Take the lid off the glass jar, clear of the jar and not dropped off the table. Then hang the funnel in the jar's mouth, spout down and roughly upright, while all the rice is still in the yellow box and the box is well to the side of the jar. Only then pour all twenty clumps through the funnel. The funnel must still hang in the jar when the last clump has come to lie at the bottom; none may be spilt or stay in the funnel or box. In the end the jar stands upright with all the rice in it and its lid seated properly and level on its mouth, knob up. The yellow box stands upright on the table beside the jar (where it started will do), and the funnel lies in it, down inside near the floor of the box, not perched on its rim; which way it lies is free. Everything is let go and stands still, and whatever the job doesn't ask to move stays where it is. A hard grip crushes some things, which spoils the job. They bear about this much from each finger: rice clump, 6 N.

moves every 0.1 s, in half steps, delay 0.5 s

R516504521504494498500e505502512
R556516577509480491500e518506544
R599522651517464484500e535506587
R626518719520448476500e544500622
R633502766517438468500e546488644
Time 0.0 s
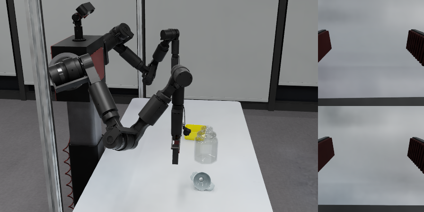C520 R521682586498600500490500401086e474649566 L526681812500600499492499400087e489653842

R617482790511432465500e543474653
R586466777504436463500e532464640
R555458730503448468500e519466613
R524468646500466478500e509476569
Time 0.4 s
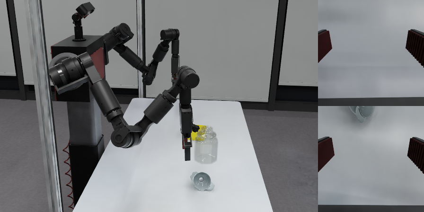C520 R536685607506599508511507401086e478649578 L526681812500600499492499400087e489653842

R504486562499488492500e503490528
R498496516
R498500504
hold
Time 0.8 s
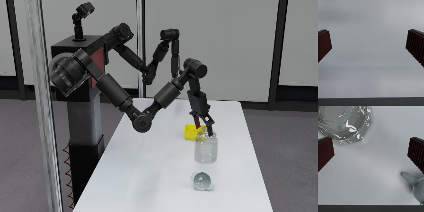C520 R559682662524595521556504417086e486645604 L526681812500600499492499400087e489653842

hold
R496500502
R502518504e494510497
R513552507e486520497
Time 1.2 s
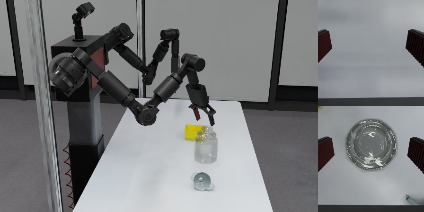C520 R561679675529593523564499423086e487642612 L526681812500600499492499400087e489653842

R513560507e482522498
R502534504e490514499
R498510502
R500502500
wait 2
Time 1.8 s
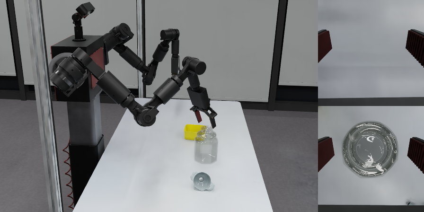C520 R564684676529593524564499423086e486643612 L526681812500600499492499400087e489653842

R498500502502500500460
R500500502502500500460
R500500500500500500460
R500498500500500500460
R500500500500500500460
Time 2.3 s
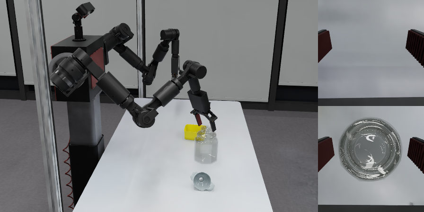C520 R564686676529593523564500423086e485645612 L526681812500600499492499400087e489653842

R500500500500500500460
hold
hold
hold
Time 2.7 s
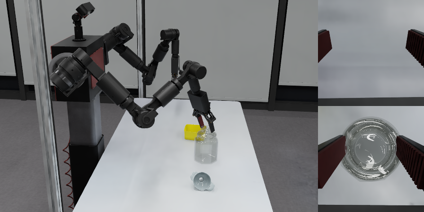C520 R564687676529593524564500423061e485645612 L526681812500600499492499400087e489653842

hold
R496478500
R490454499500496500490
R460440498500484500490
R431434497500474498490
R417436496502470498490
R413440494502470500490
R415442492500470500490
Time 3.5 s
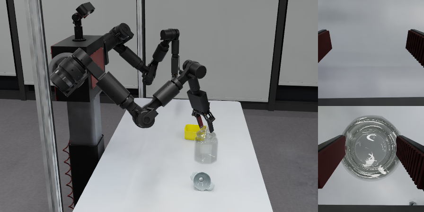C520 R563686676528593523564500423061e485645612 L526681812500600499492499400087e489653842

R415442494500470498490
R431454497500476498490
R447466497500482500490
R474480499500490500490
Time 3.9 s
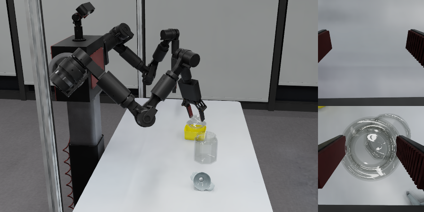C520 R548671676524593529578500437061e487643610 L526681812500600499492499400087e489653842

R494494501
hold
hold
hold
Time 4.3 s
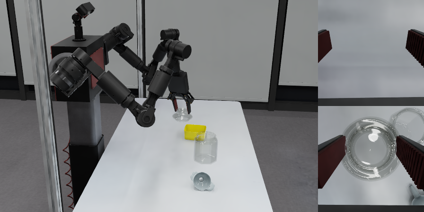C520 R531661675517593533588500453061e488642609 L526681812500600499492499400087e489653842

R502512500e495508492
R506546501500500498490e483524474
R506590501498498496490e469542449
R496632498496496496490e451556428
R477660494496494498490e437560416
R455672492498490502490e427558409
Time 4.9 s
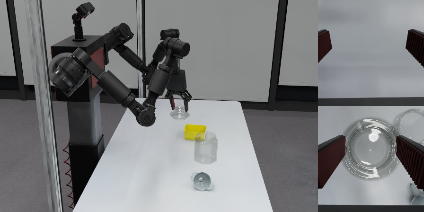C520 R529660675516593533590500456061e488642608 L526681812500600499492499400087e489653842

R435668490498490504490e425548411
R420650488501492506490e428536421
R426614487501492506490e439524436
R449570491500494504490e464512461
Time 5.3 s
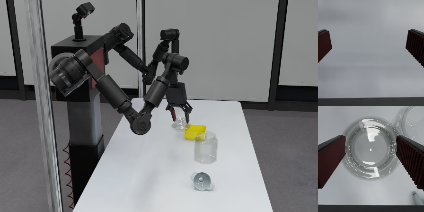C520 R531675676519592533590497457061e483648600 L526681812500600499492499400087e489653842

R477530494e484504483
R494506499
hold
hold
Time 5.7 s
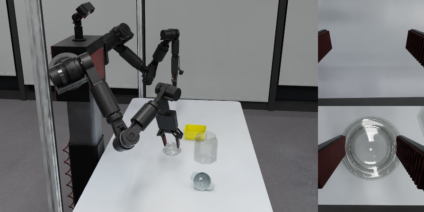C520 R518712675515593534593499464061e468659581 L526681812500600499492499400087e489653842

hold
R500500500500500500525
R500500500500500500525
R500500500500500500524
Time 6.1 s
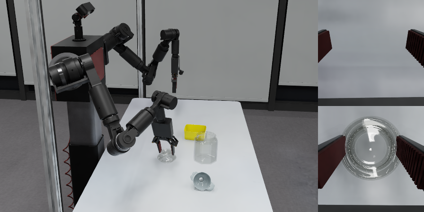C520 R513717674513593535594500466061e463660577 L526681812500600499492499400087e489653842

R500500500500500500510
hold
hold
hold
hold
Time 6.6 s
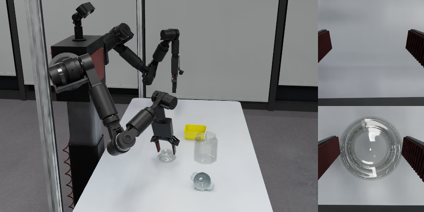C520 R513717674513593535594500466075e463660577 L526681812500600499492499400087e489653842

R500480500
R500460500
R502436500500496498500
R504418498502492496500
R506426497501488494500e539464486
R506444497501486494500e534464481
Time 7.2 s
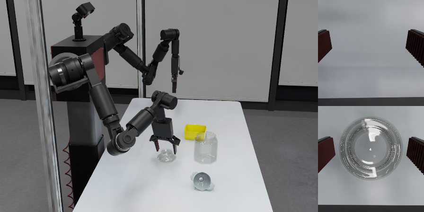C520 R513717674513593535594500466085e464660577 L526681812500600499492499400087e489653842

R504472498502492496500
R502492498
hold
hold
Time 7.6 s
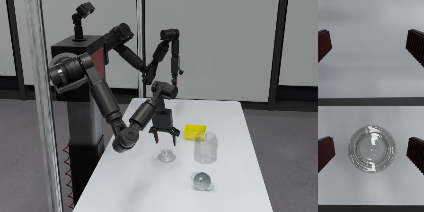C520 R513704674512593536595499470085e469656577 L526681812500600499492499400087e489653842

hold
R504500498e502498500
R517502490498508502500e504498502
R534506481499520506500e506496503
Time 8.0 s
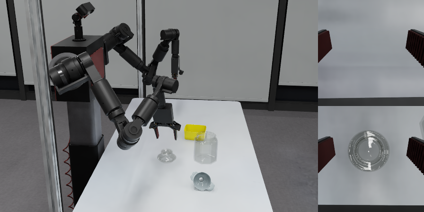C520 R513698673513592537597497474085e473652575 L526681812500600499492499400087e489653842

R549508469497530508500e508494503
R562508460497540512500e513490505
R574508451497546514500e514488503
R580510440498554516500e517486504
R583510429498562518500e519486504
R583508422498566520500e520482504
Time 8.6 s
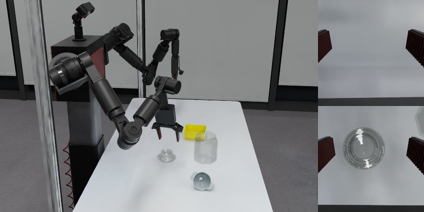C520 R516699671513592536595499468085e473652575 L526681812500600499492499400087e489653842

R580508416498570520500e521480506
R575508408500576522500e523480506
R567508407500578524500e523478506
R559508406501580526500e525476508
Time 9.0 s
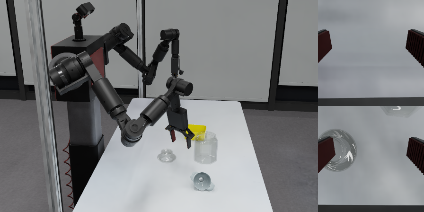C520 R533702659515595528573509432085e477649576 L526681812500600499492499400087e489653842

R547506407503582528500e525474508
R533506410505584530500e523474506
R522506417503582530500e523472506
R511506427503580532500e523472506
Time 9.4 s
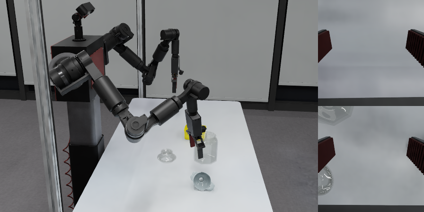C520 R549704641512597520523517404085e481646577 L526681812500600499492499400087e489653842

R500506436505578534500e523472506
R491502447505574534500e521472506
R482502458504570536500e521472506
R477502468504566536500e519472504
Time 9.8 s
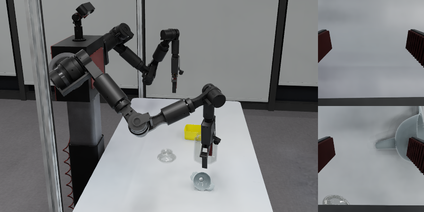C520 R558705622502599517459516410085e486640578 L526681812500600499492499400087e489653842

R474500478503560534500e514476503
R471496487503554532500e514478503
R469494495503548532500e512480503
R470494501503542530500e512478503
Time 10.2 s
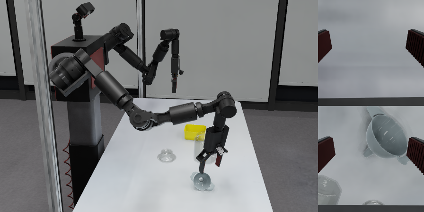C520 R557706609489597522414501450085e490635579 L526681812500600499492499400087e489653842

R472494505503536528500e510482501
R476494504502530524500e508484501
R480494506502524518500e504490502
R486494505501516512500e502496500
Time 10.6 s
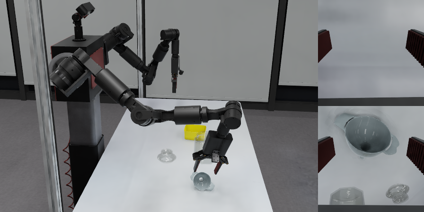C520 R551706605476592532403478492085e494630580 L526681812500600499492499400087e489653842

R492498503501508508500e504494502
R496500502e502494502
hold
hold
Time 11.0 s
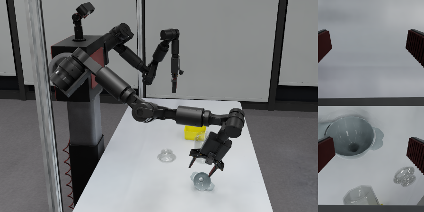C520 R546705605469587539409461515085e496626581 L526681812500600499492499400087e489653842

hold
hold
R495518507e492518501
R480556522e477550506
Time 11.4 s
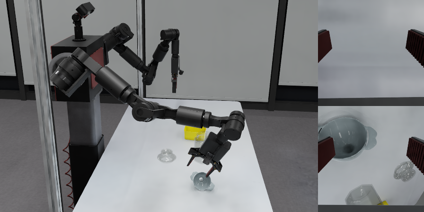C520 R544705606467584542413455521085e496625581 L526681812500600499492499400087e489653842

R475562529e473558509
R483534516e484532506
R494510505
hold
hold
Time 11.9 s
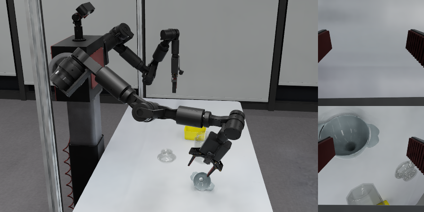C520 R544706607468585542413456522085e496626581 L526681812500600499492499400087e489653842

hold
R500500500500500500460
R500500500500500500460
R500500500500500500460
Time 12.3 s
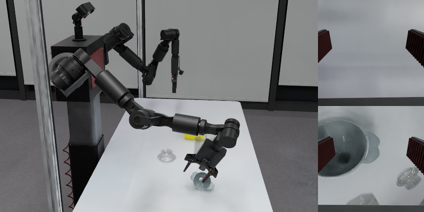C520 R540714610467584542413455522085e492633582 L526681812500600499492499400087e489653842

R500500500500500500460
R500500500500500500463
R500500500500500500477
R500500500500500500481
R500500500500500500481
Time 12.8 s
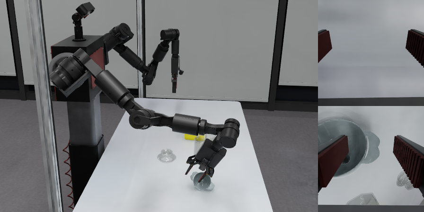C520 R540714610467584542413455522048e492633582 L526681812500600499492499400087e489653842

R500500500500500500481
hold
hold
hold
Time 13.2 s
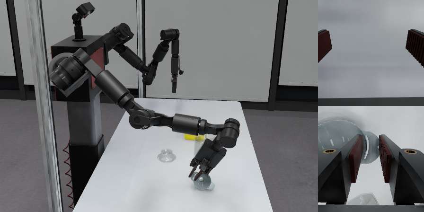C520 R540714610467584542413455521020e492633582 L526681812500600499492499400087e489653842

hold
R500484500
R500468500
R507454513
R513448527
R515458533
R515472531
R508488517
R503496506
hold
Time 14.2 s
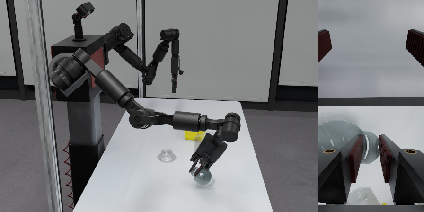C520 R541707611467584542414455522020e493632582 L526681812500600499492499400087e489653842

hold
hold
R506502497500498496490e498502498
R523502488497492486490e497502494
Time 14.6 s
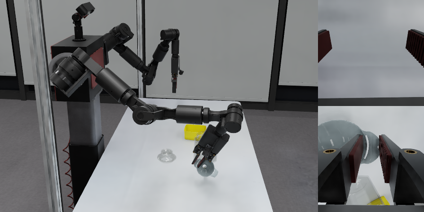C520 R544701616467584543413455522020e495629585 L526681812500600499492499400087e489653842

R546502477493484475490e497500490
R568498471492474463490e496496484
R587492465488466455490e496496480
R601482464483458447490e496494476
R612468473480448442490e493496471
R613454485478438438490e491496469
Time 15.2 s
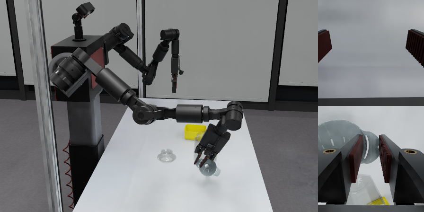C520 R547701616470586541411459519020e495629585 L526681812500600499492499400087e489653842

R611440505476430436490e491496467
R599432528472424438490e491492465
R582430554470420441490e491490465
R560428580468416445490e488490463
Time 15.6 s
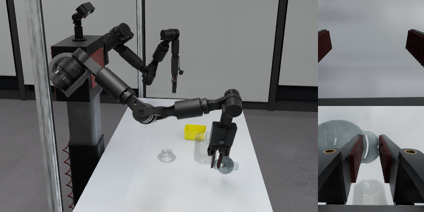C520 R564700609491596528400492497020e494629581 L526681812500600499492499400087e489653842

R532432603469414447490e488488463
R504444618469416451490e486488463
R474456627472418457490e487488465
R448470628474422462490e487488467
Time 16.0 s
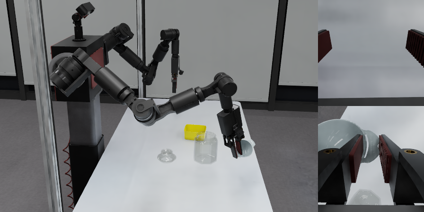C520 R590685612530594515429533438020e492627573 L526681812500600499492499400087e489653842

R432482621479430468490e487488469
R420492610481436472490e489488473
R419498592486446477490e490490477
R425502574488456483490e492492483
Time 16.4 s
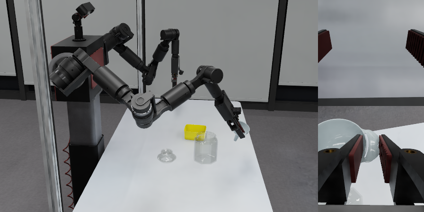C520 R596672635554581522495529404020e489625566 L526681812500600499492499400087e489653842

R441504552493468489490e495494486
R465502530497482494490e495496492
R485502510498494498490e498498496
hold
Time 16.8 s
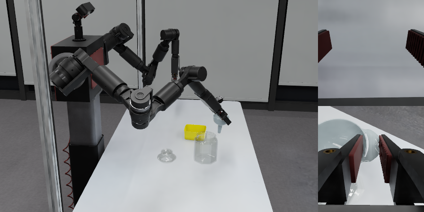C520 R582668659557573538548508413020e487623560 L526681812500600499492499400087e489653842

hold
hold
hold
R504550502e488526499
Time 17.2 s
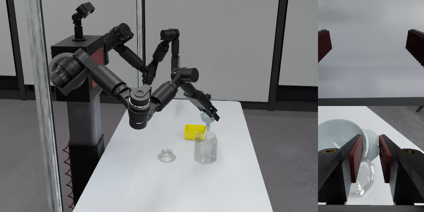C520 R571668669554571546565500424020e486622558 L526681812500600499492499400087e489653842

R502644498e462570502
R487670495e454578501
R483596496e472540499
R492526497
hold
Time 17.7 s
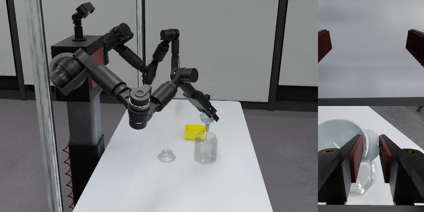C520 R572670669554570546565500424020e485623558 L526681812500600499492499400087e489653842

hold
hold
hold
R500500500500500500529
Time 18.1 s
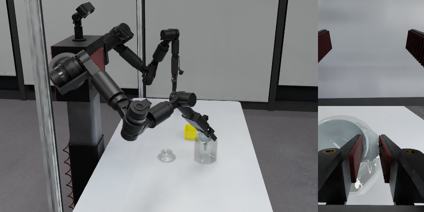C520 R570694668553572546565500424020e479633558 L526681812500600499492499400087e489653842

R500500500500500500529
R500500500500500500526
R500500500500500500509
hold
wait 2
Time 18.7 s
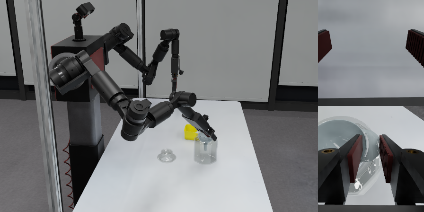C520 R570694668553571546565500424030e479633558 L526681812500600499492499400087e489653842

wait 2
R487484489
R474466478
R460444458
R448432443
R446430437
R445430435
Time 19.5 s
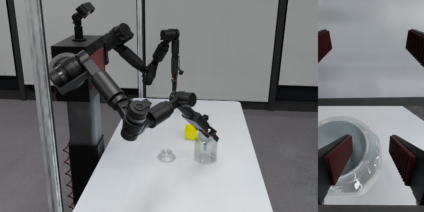C520 R569693668553571546565500424047e479632557 L526681812500600499492499400087e489653842

R447430435e475286428
R447430435e461224450
R444430419e426254467
R445412415e396314468
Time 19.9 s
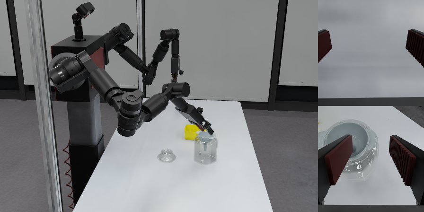C520 R561680660553571546565500424047e476620546 L526681812500600499492499400087e489653842

R455420428e396380468
R467434447504504496500e409434471
R484464477
R497488494
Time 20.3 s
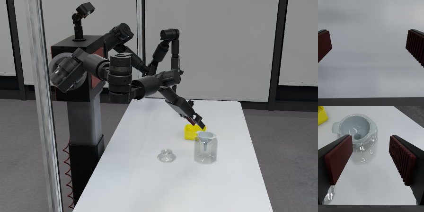C520 R549669649552572547566501425047e470587534 L526681812500600499492499400087e489653842

R502496500
hold
hold
L502500498e500500500
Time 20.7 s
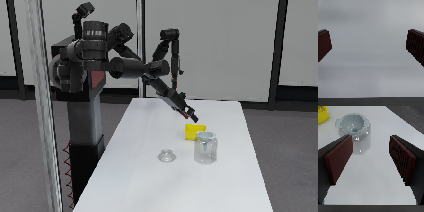C520 R540656637554571546565500424047e455564529 L526681812500600499492499400087e489653842

L503502494498504500500e502500498
L507504489496510502500e502500496
L512506483494514503500e505500493
L516508474492516503500e505500491
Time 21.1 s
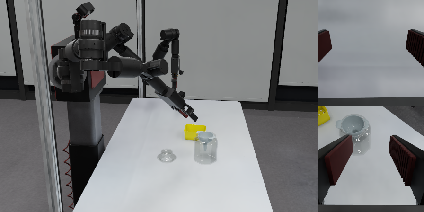C520 R540655637554570546565500424047e453563529 L526681812500600499492499400087e489653842

L519510470490518503500e507500491
L523512466488522503500e507500489
L524512461486526503500e509500487
L526514455484528502500e509500487
L530514453484530502500e511498485
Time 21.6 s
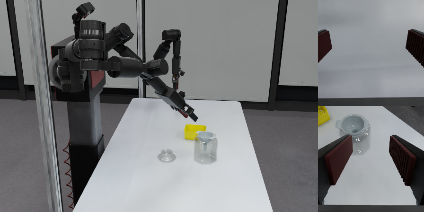C520 R540655637554570546565500424047e453563529 L528682810499600497485497401087e489653842

L531514451482532500500e512498483
L535514446480532498500e512498483
L535516444480532498500e512498483
L537516444480534496500e514496481
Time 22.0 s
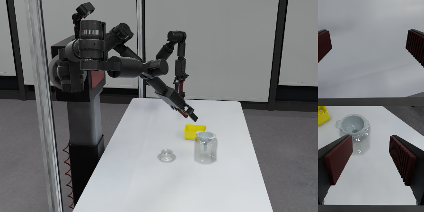C520 R540655637554570546565500424047e453563529 L532685803495599489468488406087e491653840

L537516444477534494500e514496479
L537516444477534494500e514496479
L537516442477534492500e514494479
L539516442475532490500e512496481
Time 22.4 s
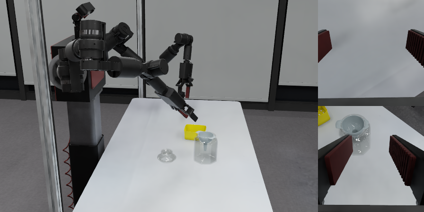C520 R540655637554570546565500424047e453563529 L540688791491597476442475422087e493653836

L539516444477532488500e512496481
L537516444477530486500e512496479
L535516446477528486500e510496479
L533518449479526486500e512494481
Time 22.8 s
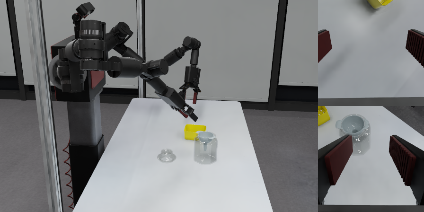C520 R540655637554570546565500424047e453563529 L548692779487592463422468446087e496652832

L531516451480524484500e512494481
L530516453480522484500e510494481
L528514455483522486500e512492481
L526514459485520485500e512492483
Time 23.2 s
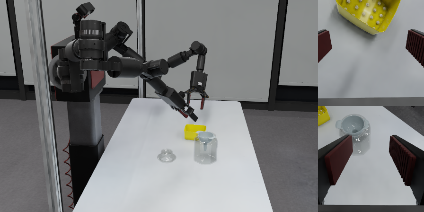C520 R540655637554570546565500424047e453563529 L556695768485586450409469474087e499651828

L524514461485516485500e509494485
L521514468486514485500e507496487
L517512470489514487500e507496487
L516510474491512489500e507494487
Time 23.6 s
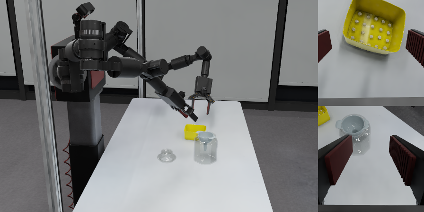C520 R540655637554570546565500424047e453563529 L562698759485580442403478494087e500650824

L512508479491508491500e505496489
L510506483493506493500e503498492
L507506487495504494500e503498494
L503502492e502498498
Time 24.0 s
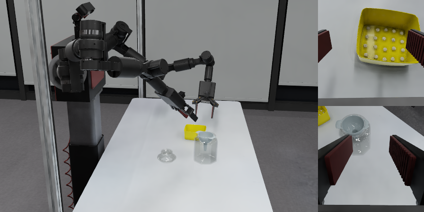C520 R540655637554570546565500424047e453563529 L567702750486574435401491512087e502649821

Le502498498
hold
hold
hold
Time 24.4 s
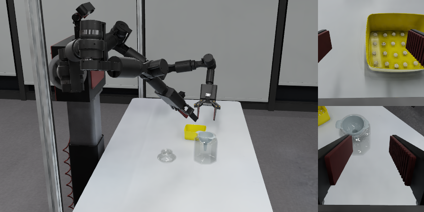C520 R540655637554570546565500424047e453563529 L570704746486571431402499518087e503648819

hold
L501528492e499500494
L498584480e494508482
L494594478e494510480
L491550489e497506488
L498512496
hold
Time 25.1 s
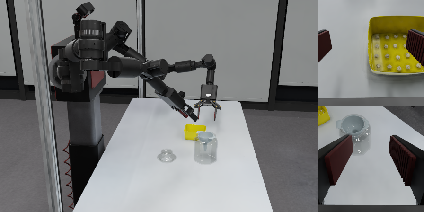C520 R540655637554570546565500424047e453563529 L570704745487571430402500519087e503649818

hold
hold
hold
L500500500500500500460
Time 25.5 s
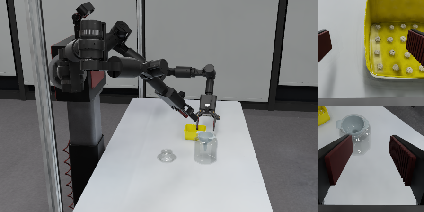C520 R540655637554570546565500424047e453563529 L569718742486571431402499519087e502650816

L500500500500500500460
L500500500500500500460
L500500500500500500460
L500500500500500500461
L500500500500500500475
L500500500500500500493
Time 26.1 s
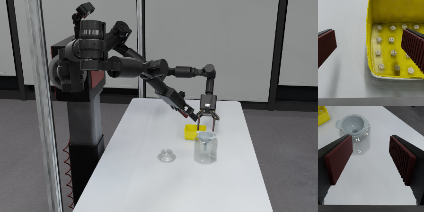C520 R540655637554570546565500424047e453563529 L569718741486571431402500519068e502650816

hold
hold
hold
hold
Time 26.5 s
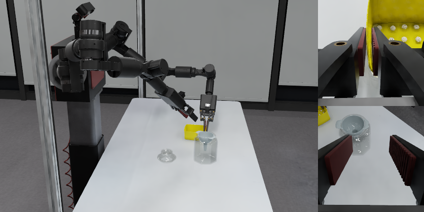C520 R540655637554570546565500424047e453563529 L569718741486571431402499519004e502650816

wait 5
L501478490
L502456482500502498498
L500426480499510490498
L500404482498516482498
L502396484500518476498
L501398488499518474498
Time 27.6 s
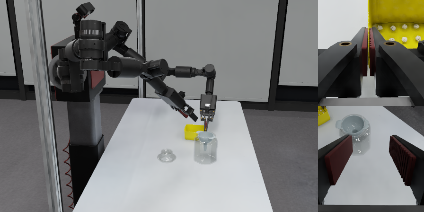C520 R540655637554570546565500424047e453563529 L569717741487571431402500519002e502650816

L501396490499520474498
L501396490499520474498
L501396490499520474498
L501396492499522474498
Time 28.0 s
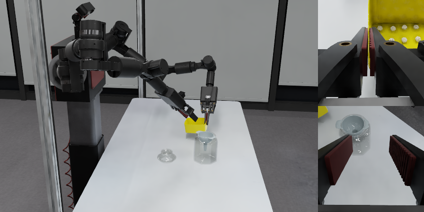C520 R540655637554570546565500424047e453563529 L570701738488572431404509527002e504649815

L501394492499520474498
L501394490499520474498
L501416492498516478498
L501434494498512484498
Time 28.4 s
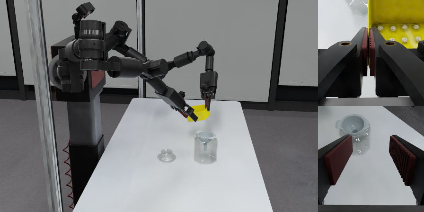C520 R540655637554570546565500424047e453563529 L570680736492574433413528541002e507645815

L500466496499506492498
L500488498
hold
hold
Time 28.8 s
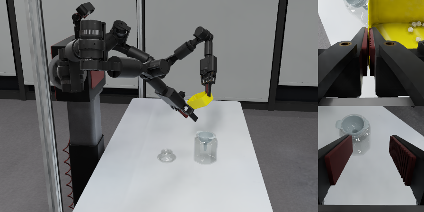C520 R540655637554570546565500424047e453563529 L570661734495575433426542553002e511638814

hold
L501500488500502498498e501496494
L505500451499510490498e504492480
L509502407498520480498e506488459
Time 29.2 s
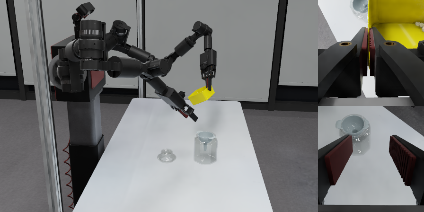C520 R540655637554570546565500424047e453563529 L570652733497574433433548556002e514635813

L509504366497528470498e506484441
L506504339498534462498e505480427
L501504323497538454498e502476419
L492502318497540450498e496476418
L485498327499538450498e494472418
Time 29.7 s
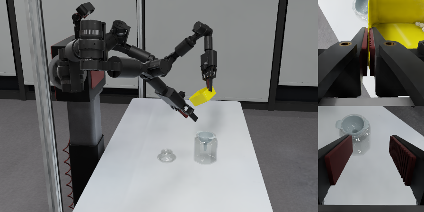C520 R540655637554570546565500424047e453563529 L571652727498574433439553559002e514634810

L481496343501534452498e491470425
L481494365500530458498e490474435
L482492399501524466498e491478449
L488494441500514480498e493486469
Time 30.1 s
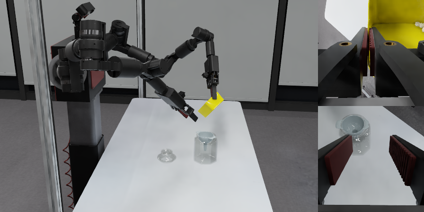C520 R540655637554570546565500424047e453563529 L573653697502573431470566569002e515630798

L494498477499504494498e497494488
L500500496
hold
hold
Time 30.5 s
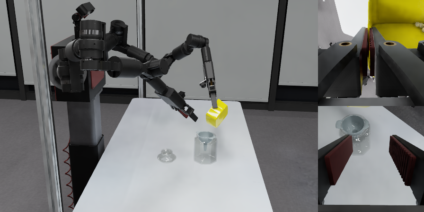C520 R540655637554570546565500424047e453563529 L569652662510570429518569570002e513624782

hold
hold
L490504505497502494498
L481508512493502489498
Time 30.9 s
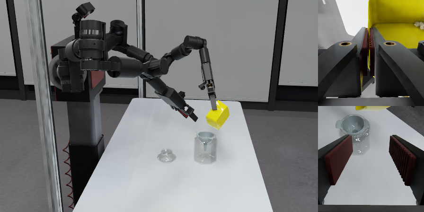C520 R540655637554570546565500424047e453563529 L568652657511569429524568570002e513623779

L479508512493500491498
L481516514493500489498
L483518514488500485498
L487516511491500489498
L487516513493500491498
L485514514491500487498
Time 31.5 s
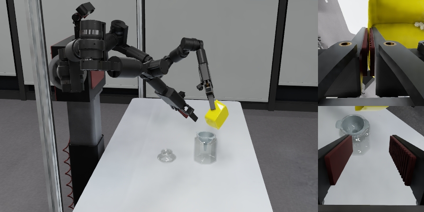C520 R540655637554570546565500424047e453563529 L566653658514567427528568568002e511629783

L483518514491500487498
L485518512491500489498
L489514511493500491498
L489508509495500492498
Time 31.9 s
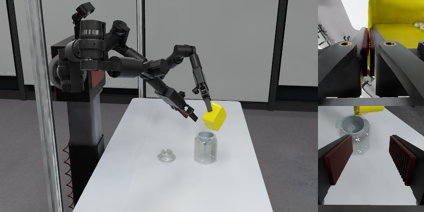C520 R540655637554570546565500424047e453563529 L563655661520560423534570563002e507640790

L491502507495500494498
L494500505495500494498
L494502505
L492502505498500496498
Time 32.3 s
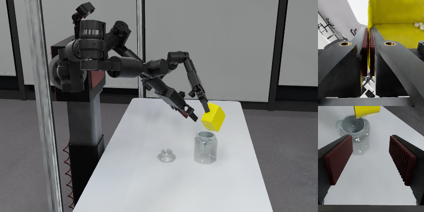C520 R540655637554570546565500424047e453563529 L561657663526552419540571558002e501649797

L494502505495500494498
L494502505495500494498
L494502505498500496498
L494502505498500496498
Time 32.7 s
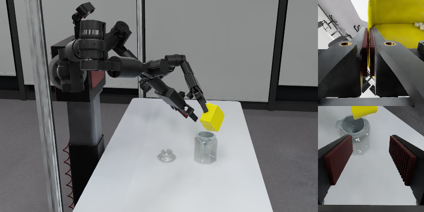C520 R540655637554570546565500424047e453563529 L560657664528548417543571556002e498653800

L492502505495500494498
L492502505495500494498
L494504505498500496498
L494502505497500494498
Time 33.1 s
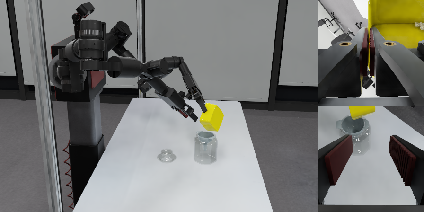C520 R540655637554570546565500424047e453563529 L559658665530545416546571554002e495655802

L494500505495500494498
L492504505496500496498
L492504505498500496498
L494502505497500494498e492506517
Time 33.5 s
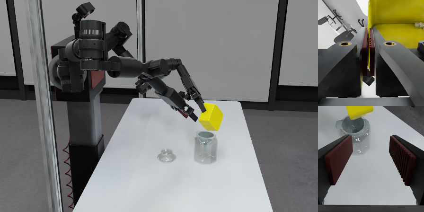C520 R540655637554570546565500424047e453563529 L558658666531542415548570552002e492658805

L494502503495500494498
L494504505495500494498
L495502507
L494502505498500496498
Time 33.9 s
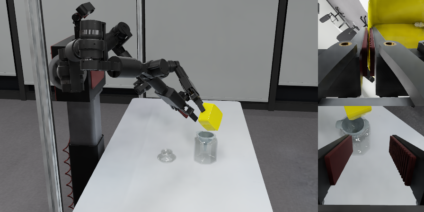C520 R540655637554570546565500424047e453563529 L556658667533538414551570550002e489660807

L494502505495500494498
L492504505495500494498
L492504505498500496498
L494504505498500496498
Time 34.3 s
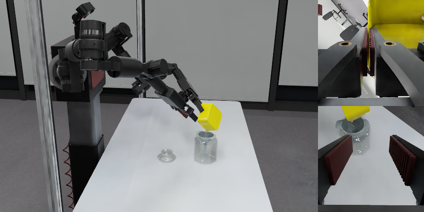C520 R540655637554570546565500424047e453563529 L555658668534534413554569548002e486662810

L492504505495500494498
L491504507493500493498
L491506507493500493498
L493506507495500494498
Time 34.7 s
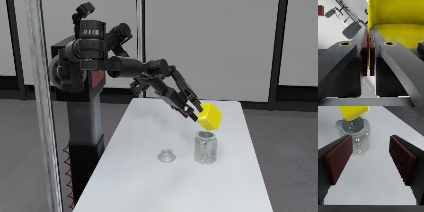C520 R540655637554570546565500424047e453563529 L554658669536531412557568547002e483664812

L492506505498500496498
L492504505495500494498
L494504505495500494498
L494506505
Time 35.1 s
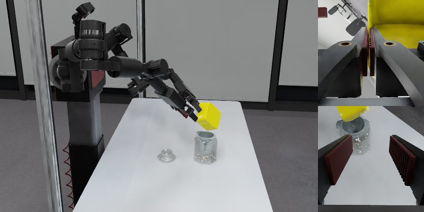C520 R540655637554570546565500424047e453563529 L553659670537526411560567544002e479666814

L494504505498500496498
L496502502
L498504502
L498502502498500498498
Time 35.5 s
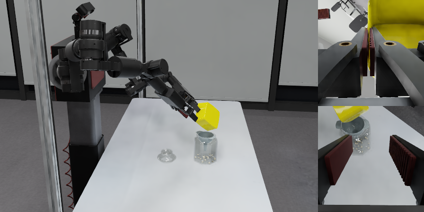C520 R540655637554570546565500424047e453563529 L551659671538521410563565542002e475668817

L496502502498500496498
L494504503498500496498
L496504502
L496504502498500498498
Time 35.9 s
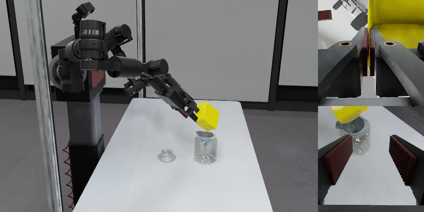C520 R540655637554570546565500424047e453563529 L550660671538519410564565541002e473669818

L496502502498500496498
L496504504
L496504504498500496498
L496502502
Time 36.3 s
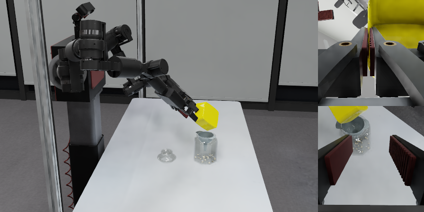C520 R540655637554570546565500424047e453563529 L550659672539516409566564540002e472669819

L496504502498500498498
hold
hold
hold
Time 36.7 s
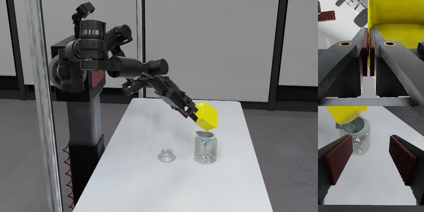C520 R540655637554570546565500424047e453563529 L549659672539514409568563538002e470670820

hold
L507480507500500502498
L514458515500498504498
L513450529500494516498
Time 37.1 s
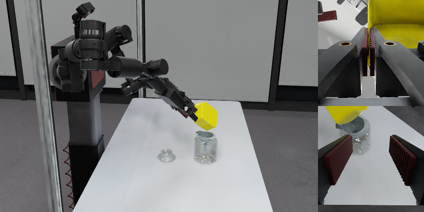C520 R540655637554570546565500424047e453563529 L548660672539512409569562537002e469670821

L510454541501490530498
L508462543501488532498
L506466542501488532498
L504468542501490532498
L504466540501490532498
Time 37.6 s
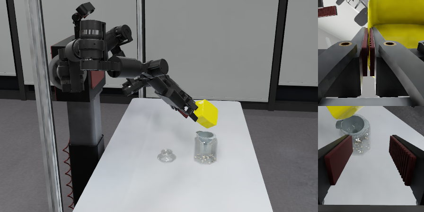C520 R540655637554570546565500424047e453563529 L550656675540514409565565539002e470669821

L504468540501488532498
L504466540501488530498e549478489
L504468540501490530498e556472493
L506468542503490530498
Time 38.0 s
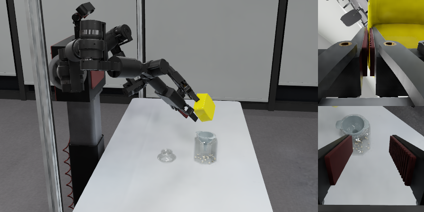C520 R540655637554570546565500424047e453563529 L551649684542526413543579544002e472669817

L506468542503488532498
L506466540501490532498
L506468540501490530498
L506468542501488530498
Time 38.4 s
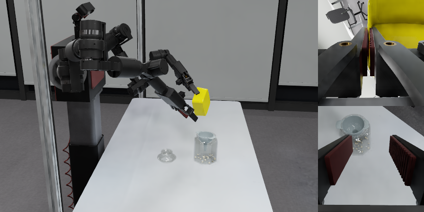C520 R540655637554570546565500424047e453563529 L551644693542537417517586548002e479666814

L503472532501492526498
L504476524502494518498
L503486512501496508498
L502494504
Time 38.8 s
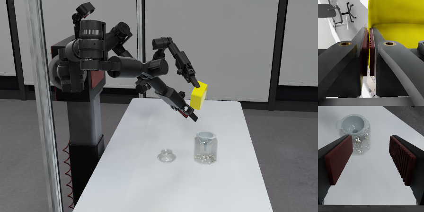C520 R540655637554570546565500424047e453563529 L552639700538547421495587549002e489661811

hold
hold
L504508500500500504498e500500500
L514532499501496514498e498502498
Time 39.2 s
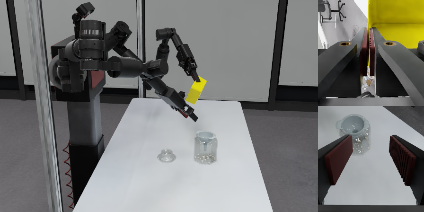C520 R540655637554570546565500424047e453563529 L553633708534555424474583549002e499653808

L528562501502492524498e496504498
L537590504502488536498e492508499
L539618506503486546498e490510497
L533640511503484552498e490510497
L523654514504480558498e488512497
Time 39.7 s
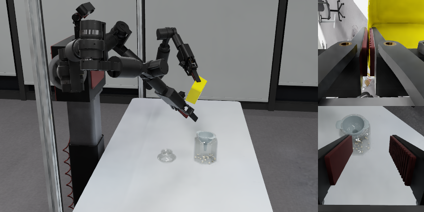C520 R540655637554570546565500424047e453563529 L554635708533557424471582549002e499653808

L510662517504480560498e488512497
L494662519502480560498e486512497
L478656520502478560498e486512497
L466646519503480556498e488512497
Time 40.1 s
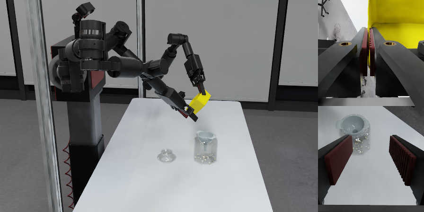C520 R540655637554570546565500424047e453563529 L561655709522566428445570547002e498654807

L459628516503482550498e490510497
L459604514502484542498e492508497
L465574509501490530498e494506499
L478544506500494518498e496502498
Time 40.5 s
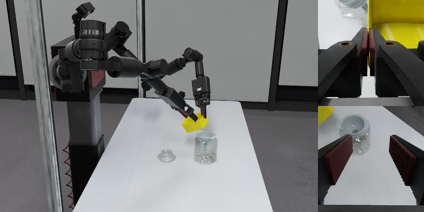C520 R540655637554570546565500424047e453563529 L562688713502573431415537537002e495657807

L492516503501496508498e498502498
hold
hold
hold
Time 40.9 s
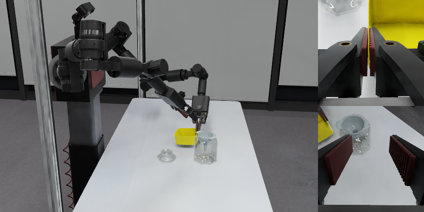C520 R540655637554570546565500424047e453563529 L555711716487572432404508526002e493658806

hold
L500500500500500500538
L500500500500500500538
L500500500500500500531
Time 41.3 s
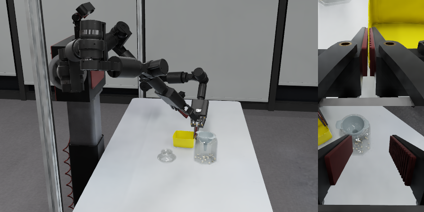C520 R540655637554570546565500424047e453563529 L553717717483571432403500523002e493659806

L500500500500500500511
hold
hold
hold
L500478502
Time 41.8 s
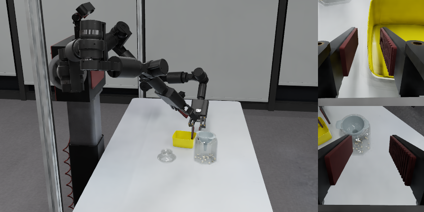C520 R540655637554570546565500424047e453563529 L552717717483571432403500523033e493659806

L501456506
L504434524
L508418537
L511420553
L512430565
L511436575
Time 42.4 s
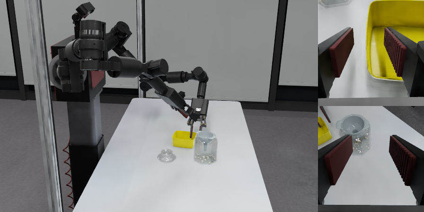C520 R540655637554570546565500424047e453563529 L552714717483571432403499523039e493659807

L512436577
L514438577
L514438579
L510448563
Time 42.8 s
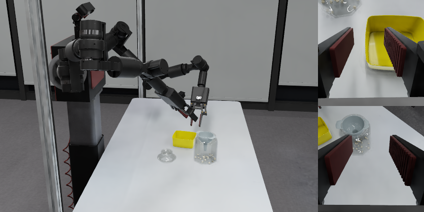C520 R540655637554570546565500424047e453563529 L553699726483571432403499524039e496656811

L509460547
L507480525
L503494508
hold
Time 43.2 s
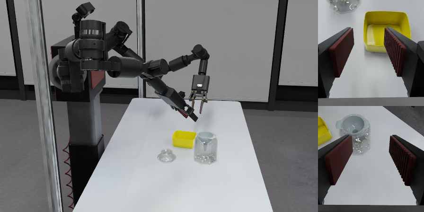C520 R540655637554570546565500424047e453563529 L555685741483571432403499524039e499653819

hold
R511506505e513502507
R538522516496498500500e546508522
R566546536496494498500e582520540
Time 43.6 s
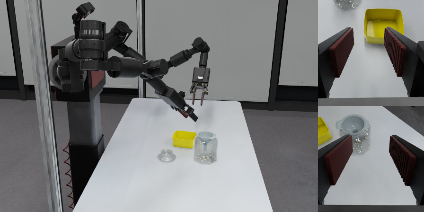C520 R540655637554570546565500424047e453563529 L557679750484571432403500523039e501649824

R582570562496492498500e608540560
R584592578498494500500e618562573
R573606591500494502500e608580578
R551612591502492504500e590588576
R530596581504494504500e564580562
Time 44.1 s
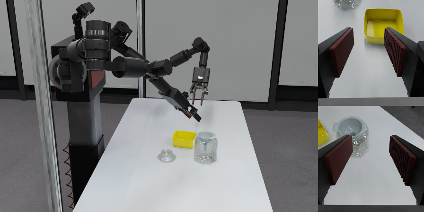C520 R546657639554570546566498425047e460565532 L557679750483571432403500523039e501649824

R513564551e536554541
R500530522e514524517
R498506504
hold
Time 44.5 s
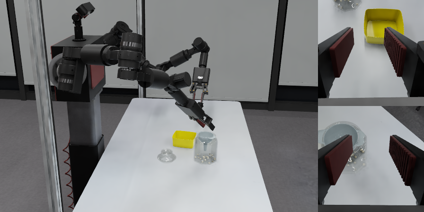C520 R563675655552571548569497428047e480576545 L557679750483571432403500523039e501649824

hold
hold
hold
R509516507500504502500e509514511
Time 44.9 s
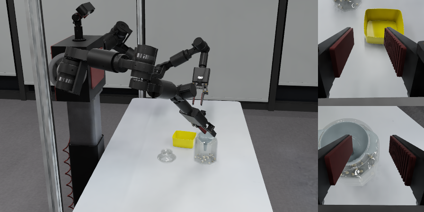C520 R565686664550571550571499430047e489587553 L557679750483571432403500523039e501649824

R524546520500510502500e523538534
R524552524500510500500e524544538
R510528515e512524521
R501508506
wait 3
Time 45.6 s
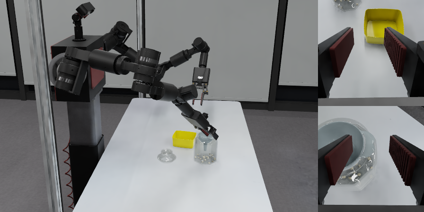C520 R569691666552571548567500426047e490590556 L557679750483571432403500523039e501649824

R500500500500500500460
R500500500500500500460
R500500500500500500464
R500500500500500500482
R500500500500500500482
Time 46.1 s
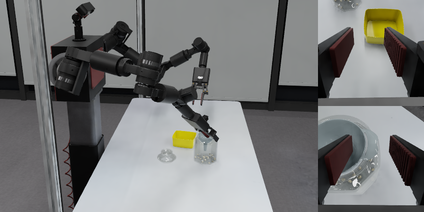C520 R570694667553571547566500425047e492593559 L557679750483571432403500523039e501649824

R500500500500500500482
hold
hold
hold
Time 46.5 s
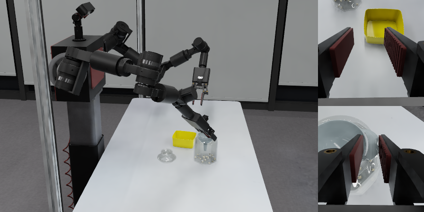C520 R570694667553571547566500425019e492592558 L557679750483571432403500523039e501649824

hold
R500478500
R500454500
R500426500
R500408500
R501400506498498496490
R497398510497494494490
R490400525493488493490
R487406533489482489490
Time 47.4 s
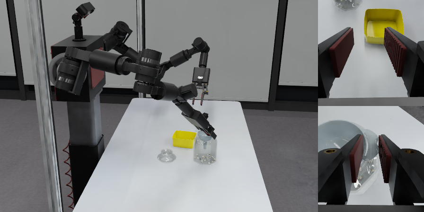C520 R569689667552571547566500425019e491589557 L557679750483571432403500523039e501649824

R487424533489482489490
R489442527493486493490
R493470515498494496490
R498492504
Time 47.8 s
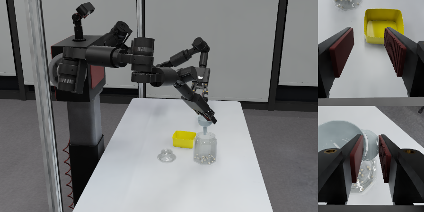C520 R568669668553571546569496428019e489580556 L557679750483571432403500523039e501649824

hold
hold
hold
R497506510496496498490e505500508
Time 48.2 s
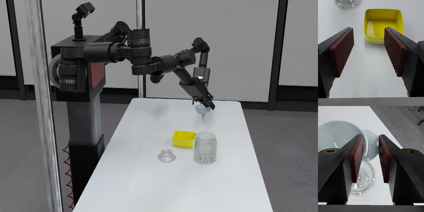C520 R566655674552571548576487437019e489574557 L557679750483571432403500523039e501649824

R491524535489484493490e517504530
R479544570481468486490e532506557
R465564598470454481490e543508586
R453578617463442473490e545508612
R442586630459434468490e541508631
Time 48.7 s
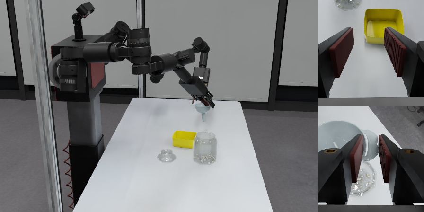C520 R566655675552571548576486437019e490574559 L557679750483571432403500523039e501649824

R435588631456428462490e530506644
R430584629456426460490e517504649
R431576619458428458490e504502646
R432564607462432460490e493502635
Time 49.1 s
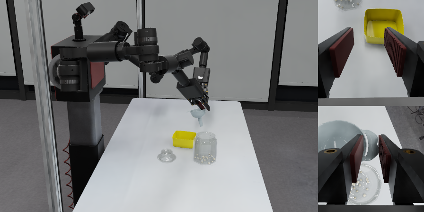C520 R561665690548573548587466464019e496575572 L557679750483571432403500523039e501649824

R444550586466442463490e485500614
R456534565475456472490e482500586
R472520539486474483490e489500549
R490508517495490494490e494500521
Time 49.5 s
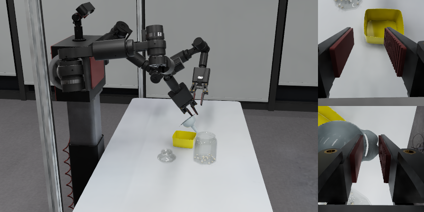C520 R549683716544576548575440526019e501576600 L557679750483571432403500523039e501649824

R498502504
hold
hold
hold
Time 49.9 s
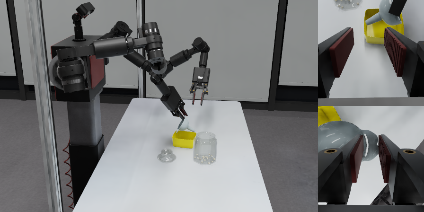C520 R538692732543576548542436564019e499576621 L557679750483571432403500523039e501649824

R500532496e503522506
R493592489e505562514
R487606487e504570516
R485560491e501540510
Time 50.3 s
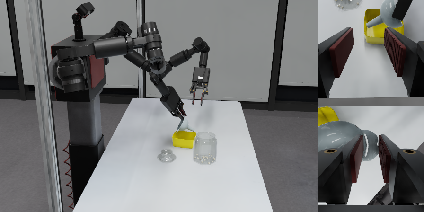C520 R538692733543576548539436566019e499577623 L557679750483571432403500523039e501649824

R494516497
hold
hold
hold
R500500500500500500540
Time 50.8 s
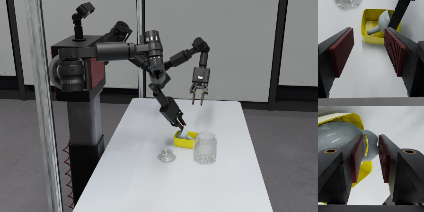C520 R536707731543576548540436566019e499585625 L557679750483571432403500523039e501649824

R500500500500500500540
R500500500500500500540
R500500500500500500540
R500500500500500500530
R500500500500500500520
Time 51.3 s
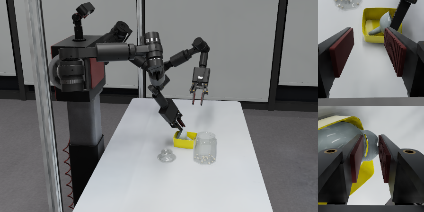C520 R536708731543576548539436566019e499586625 L557679750483571432403500523039e501649824

R500500500500500500508
hold
hold
hold
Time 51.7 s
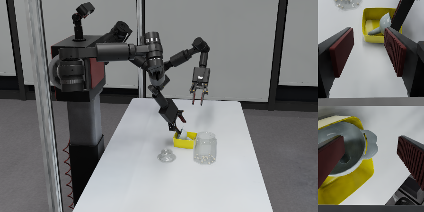C520 R536708731543576548539436566072e499586625 L557679750483571432403500523039e501649824

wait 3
R491478489
R480458478
R470436463500502502500
R467420451502506502500
R473434450503510506500
R483450453503512510500
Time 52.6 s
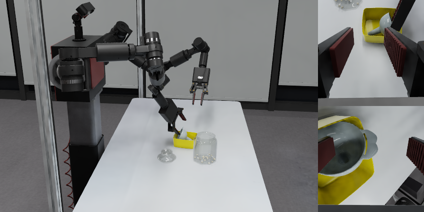C520 R536708731543576548539436566085e499586625 L557679750483571432403500523039e501649824

R493474475503508506500
R499492494
hold
hold
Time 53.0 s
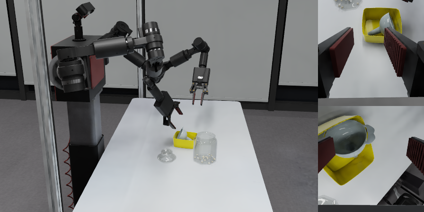C520 R529695723543577547543436564085e500575618 L557679750483571432403500523039e501649824

R500508484501508508500e501502490
R495528448507528525500e506510463
R487550405513554547500e511520429
R475564370516574561500e510528399
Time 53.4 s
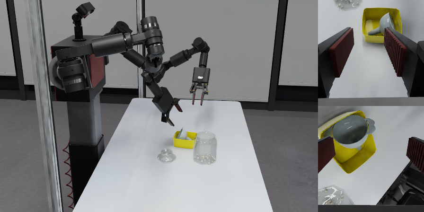C520 R528690718543577546548437561085e500570612 L557679750483571432403500523039e501649824

R462564359517586569500e503530383
R454554362517588569500e494528380
R452542380514584561500e485524391
R459528408511566547500e483518413
R472516442507540527500e487510445
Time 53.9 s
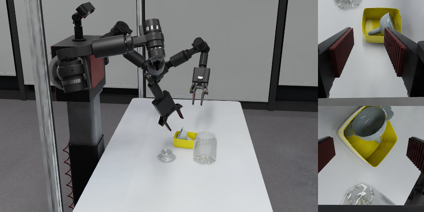C520 R526696705536584541577449538085e501572603 L557679750483571432403500523039e501649824

R491506475501516510500e494504478
R497502494
hold
hold
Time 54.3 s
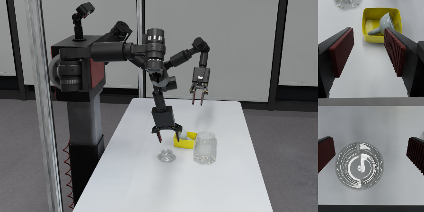C520 R516707679517592535597491478085e500577581 L557679750483571432403500523039e501649824

hold
R500522500e502514504
R494560499e509536513
R490568497e510540515
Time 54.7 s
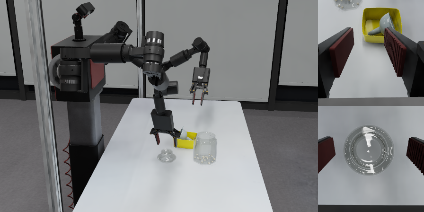C520 R514708674514593535594499466085e498578575 L557679750483571432403500523039e501649824

R492538497e505522508
R498510498
hold
hold
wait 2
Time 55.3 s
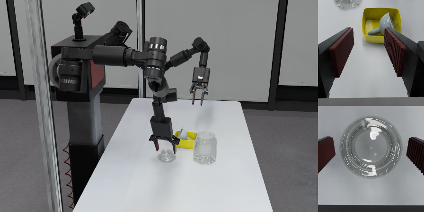C520 R513718673514593535594499466085e500584577 L557679750483571432403500523039e501649824

R500500500500500500460
R500500500500500500460
R500500500500500500460
R500500500500500500460
R500500500500500500460
R500500500500500500460
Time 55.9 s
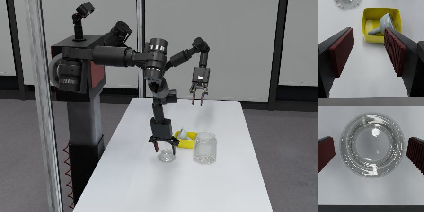C520 R512718673513593535594499466081e500585577 L557679750483571432403500523039e501649824

hold
hold
hold
hold
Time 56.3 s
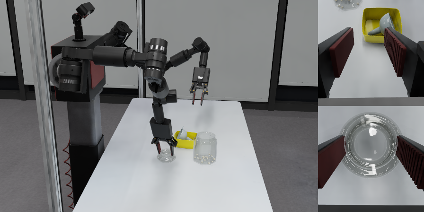C520 R513718673513593535594499466061e500584577 L557679750483571432403500523039e501649824

R502476500
R502450502
R522422502
R540404502
R551398503
R553400503
R555400503
R555400503
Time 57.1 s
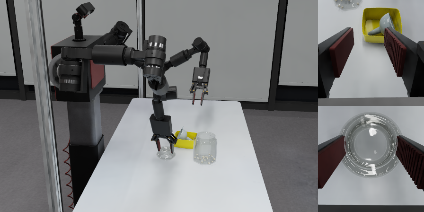C520 R513712673513593534594500466061e499581576 L557679750483571432403500523039e501649824

R545420504
R534438503
R518468500
R506490501
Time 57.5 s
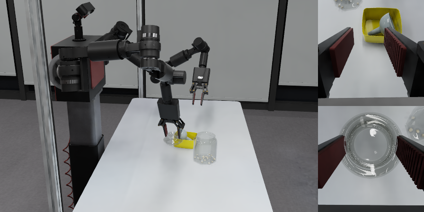C520 R522692673513593534594500467061e496572572 L557679750483571432403500523039e501649824

hold
hold
hold
R514502503500508502490e503502506
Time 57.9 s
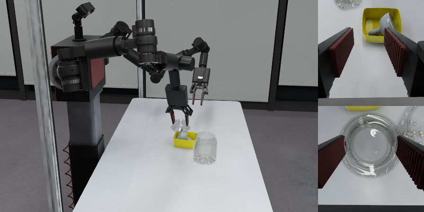C520 R531677674513593535594500466061e494568570 L557679750483571432403500523039e501649824

R553510505500524502490e511506525
R595518507498542500490e519508548
R617522507498554500490e522510564
R617522505500554498490e521512568
R601514504500546496490e516512559
R565508504500528498490e510508541
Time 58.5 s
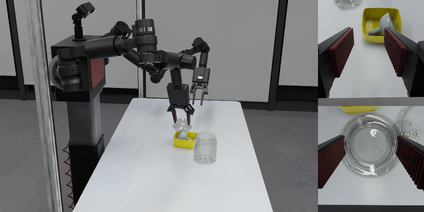C520 R532676674513593534593500463061e494567570 L557679750483571432403500523039e501649824

R524504504500510500490e504504518
R504502502
hold
hold
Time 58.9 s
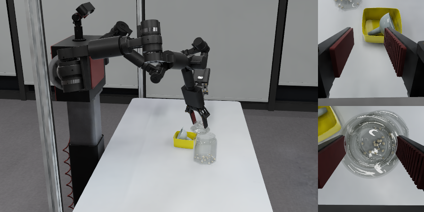C520 R557681674526593526569501428061e498570582 L557679750483571432403500523039e501649824

hold
hold
R498506500e500502498
R492518501e502506500
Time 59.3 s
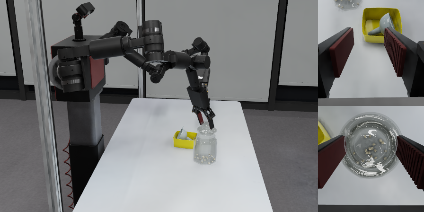C520 R563681675529593523563500422061e499570587 L557679750483571432403500523039e501649824

R490522501e502506500
R494512503e500504500
hold
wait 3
R500500498e500500496
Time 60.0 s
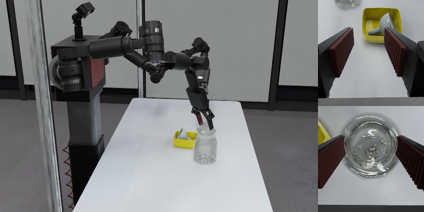C520 R562683675529593524563500422061e500571587 L557679750483571432403500523039e501649824

R500500496e499498494
R499500494e499498494
R500500496e499498494
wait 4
R500508500e500502498
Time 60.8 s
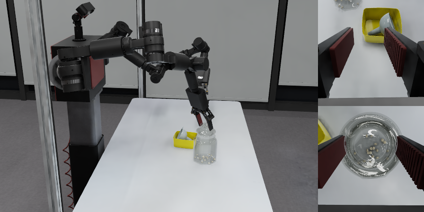C520 R562683675529593524563500423061e500571587 L557679750483571432403500523039e501649824

R500522498e502510500
R500526496e502512500
R500514498e502506500
R500504500
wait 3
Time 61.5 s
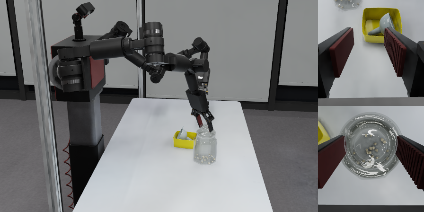C520 R562686675529593524563500423061e500572587 L557679750483571432403500523039e501649824

hold
R500500500500498500525
R500500500500500500525
R500500500500500500524
R498500500500498500510
hold
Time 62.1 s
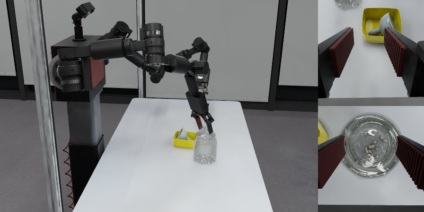C520 R562687674529593523563500422061e500573587 L557679750483571432403500523039e501649824

hold
hold
hold
R500474498
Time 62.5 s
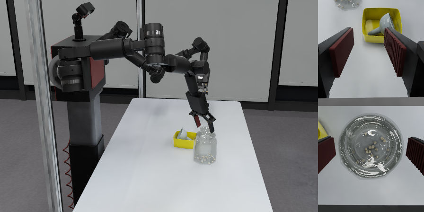C520 R562687674529593524563500423084e500573587 L557679750483571432403500523039e501649824

R500448498
R482430476
R463420453
R456420438
R451426430
R460442442
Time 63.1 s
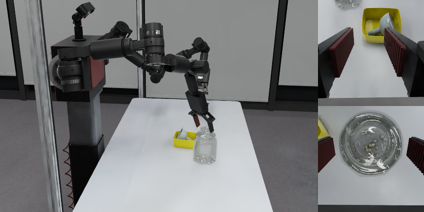C520 R561685674528593523564500423085e499571585 L557679750483571432403500523039e501649824

R471454455
R486476475
R497492492
hold
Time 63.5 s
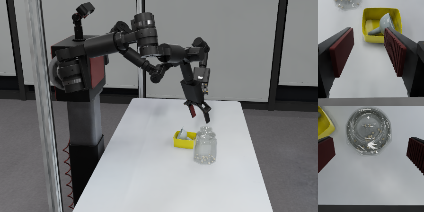C520 R555671667528593524564500423085e494563576 L557679750483571432403500523039e501649824

hold
hold
hold
hold
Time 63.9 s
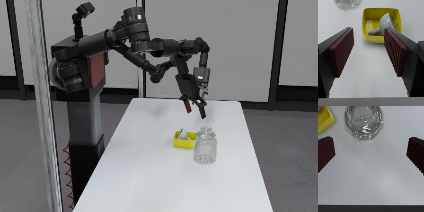C520 R548662657529593524564500423085e488557566 L557679750483571432403500523039e501649824

hold
hold
hold
hold
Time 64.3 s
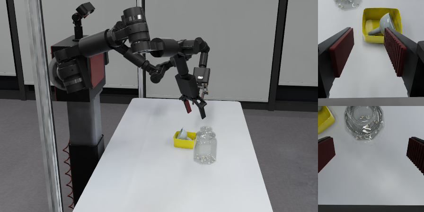C520 R548662657529593524564500423085e488557566 L557679750483571432403500523039e501649824

hold
hold
hold
hold
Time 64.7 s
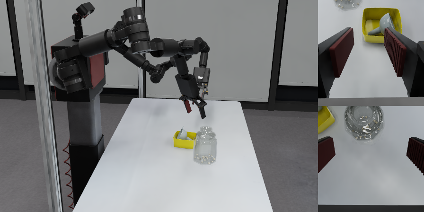C520 R548662657529593524564500423085e488557566 L557679750483571432403500523039e501649824

done
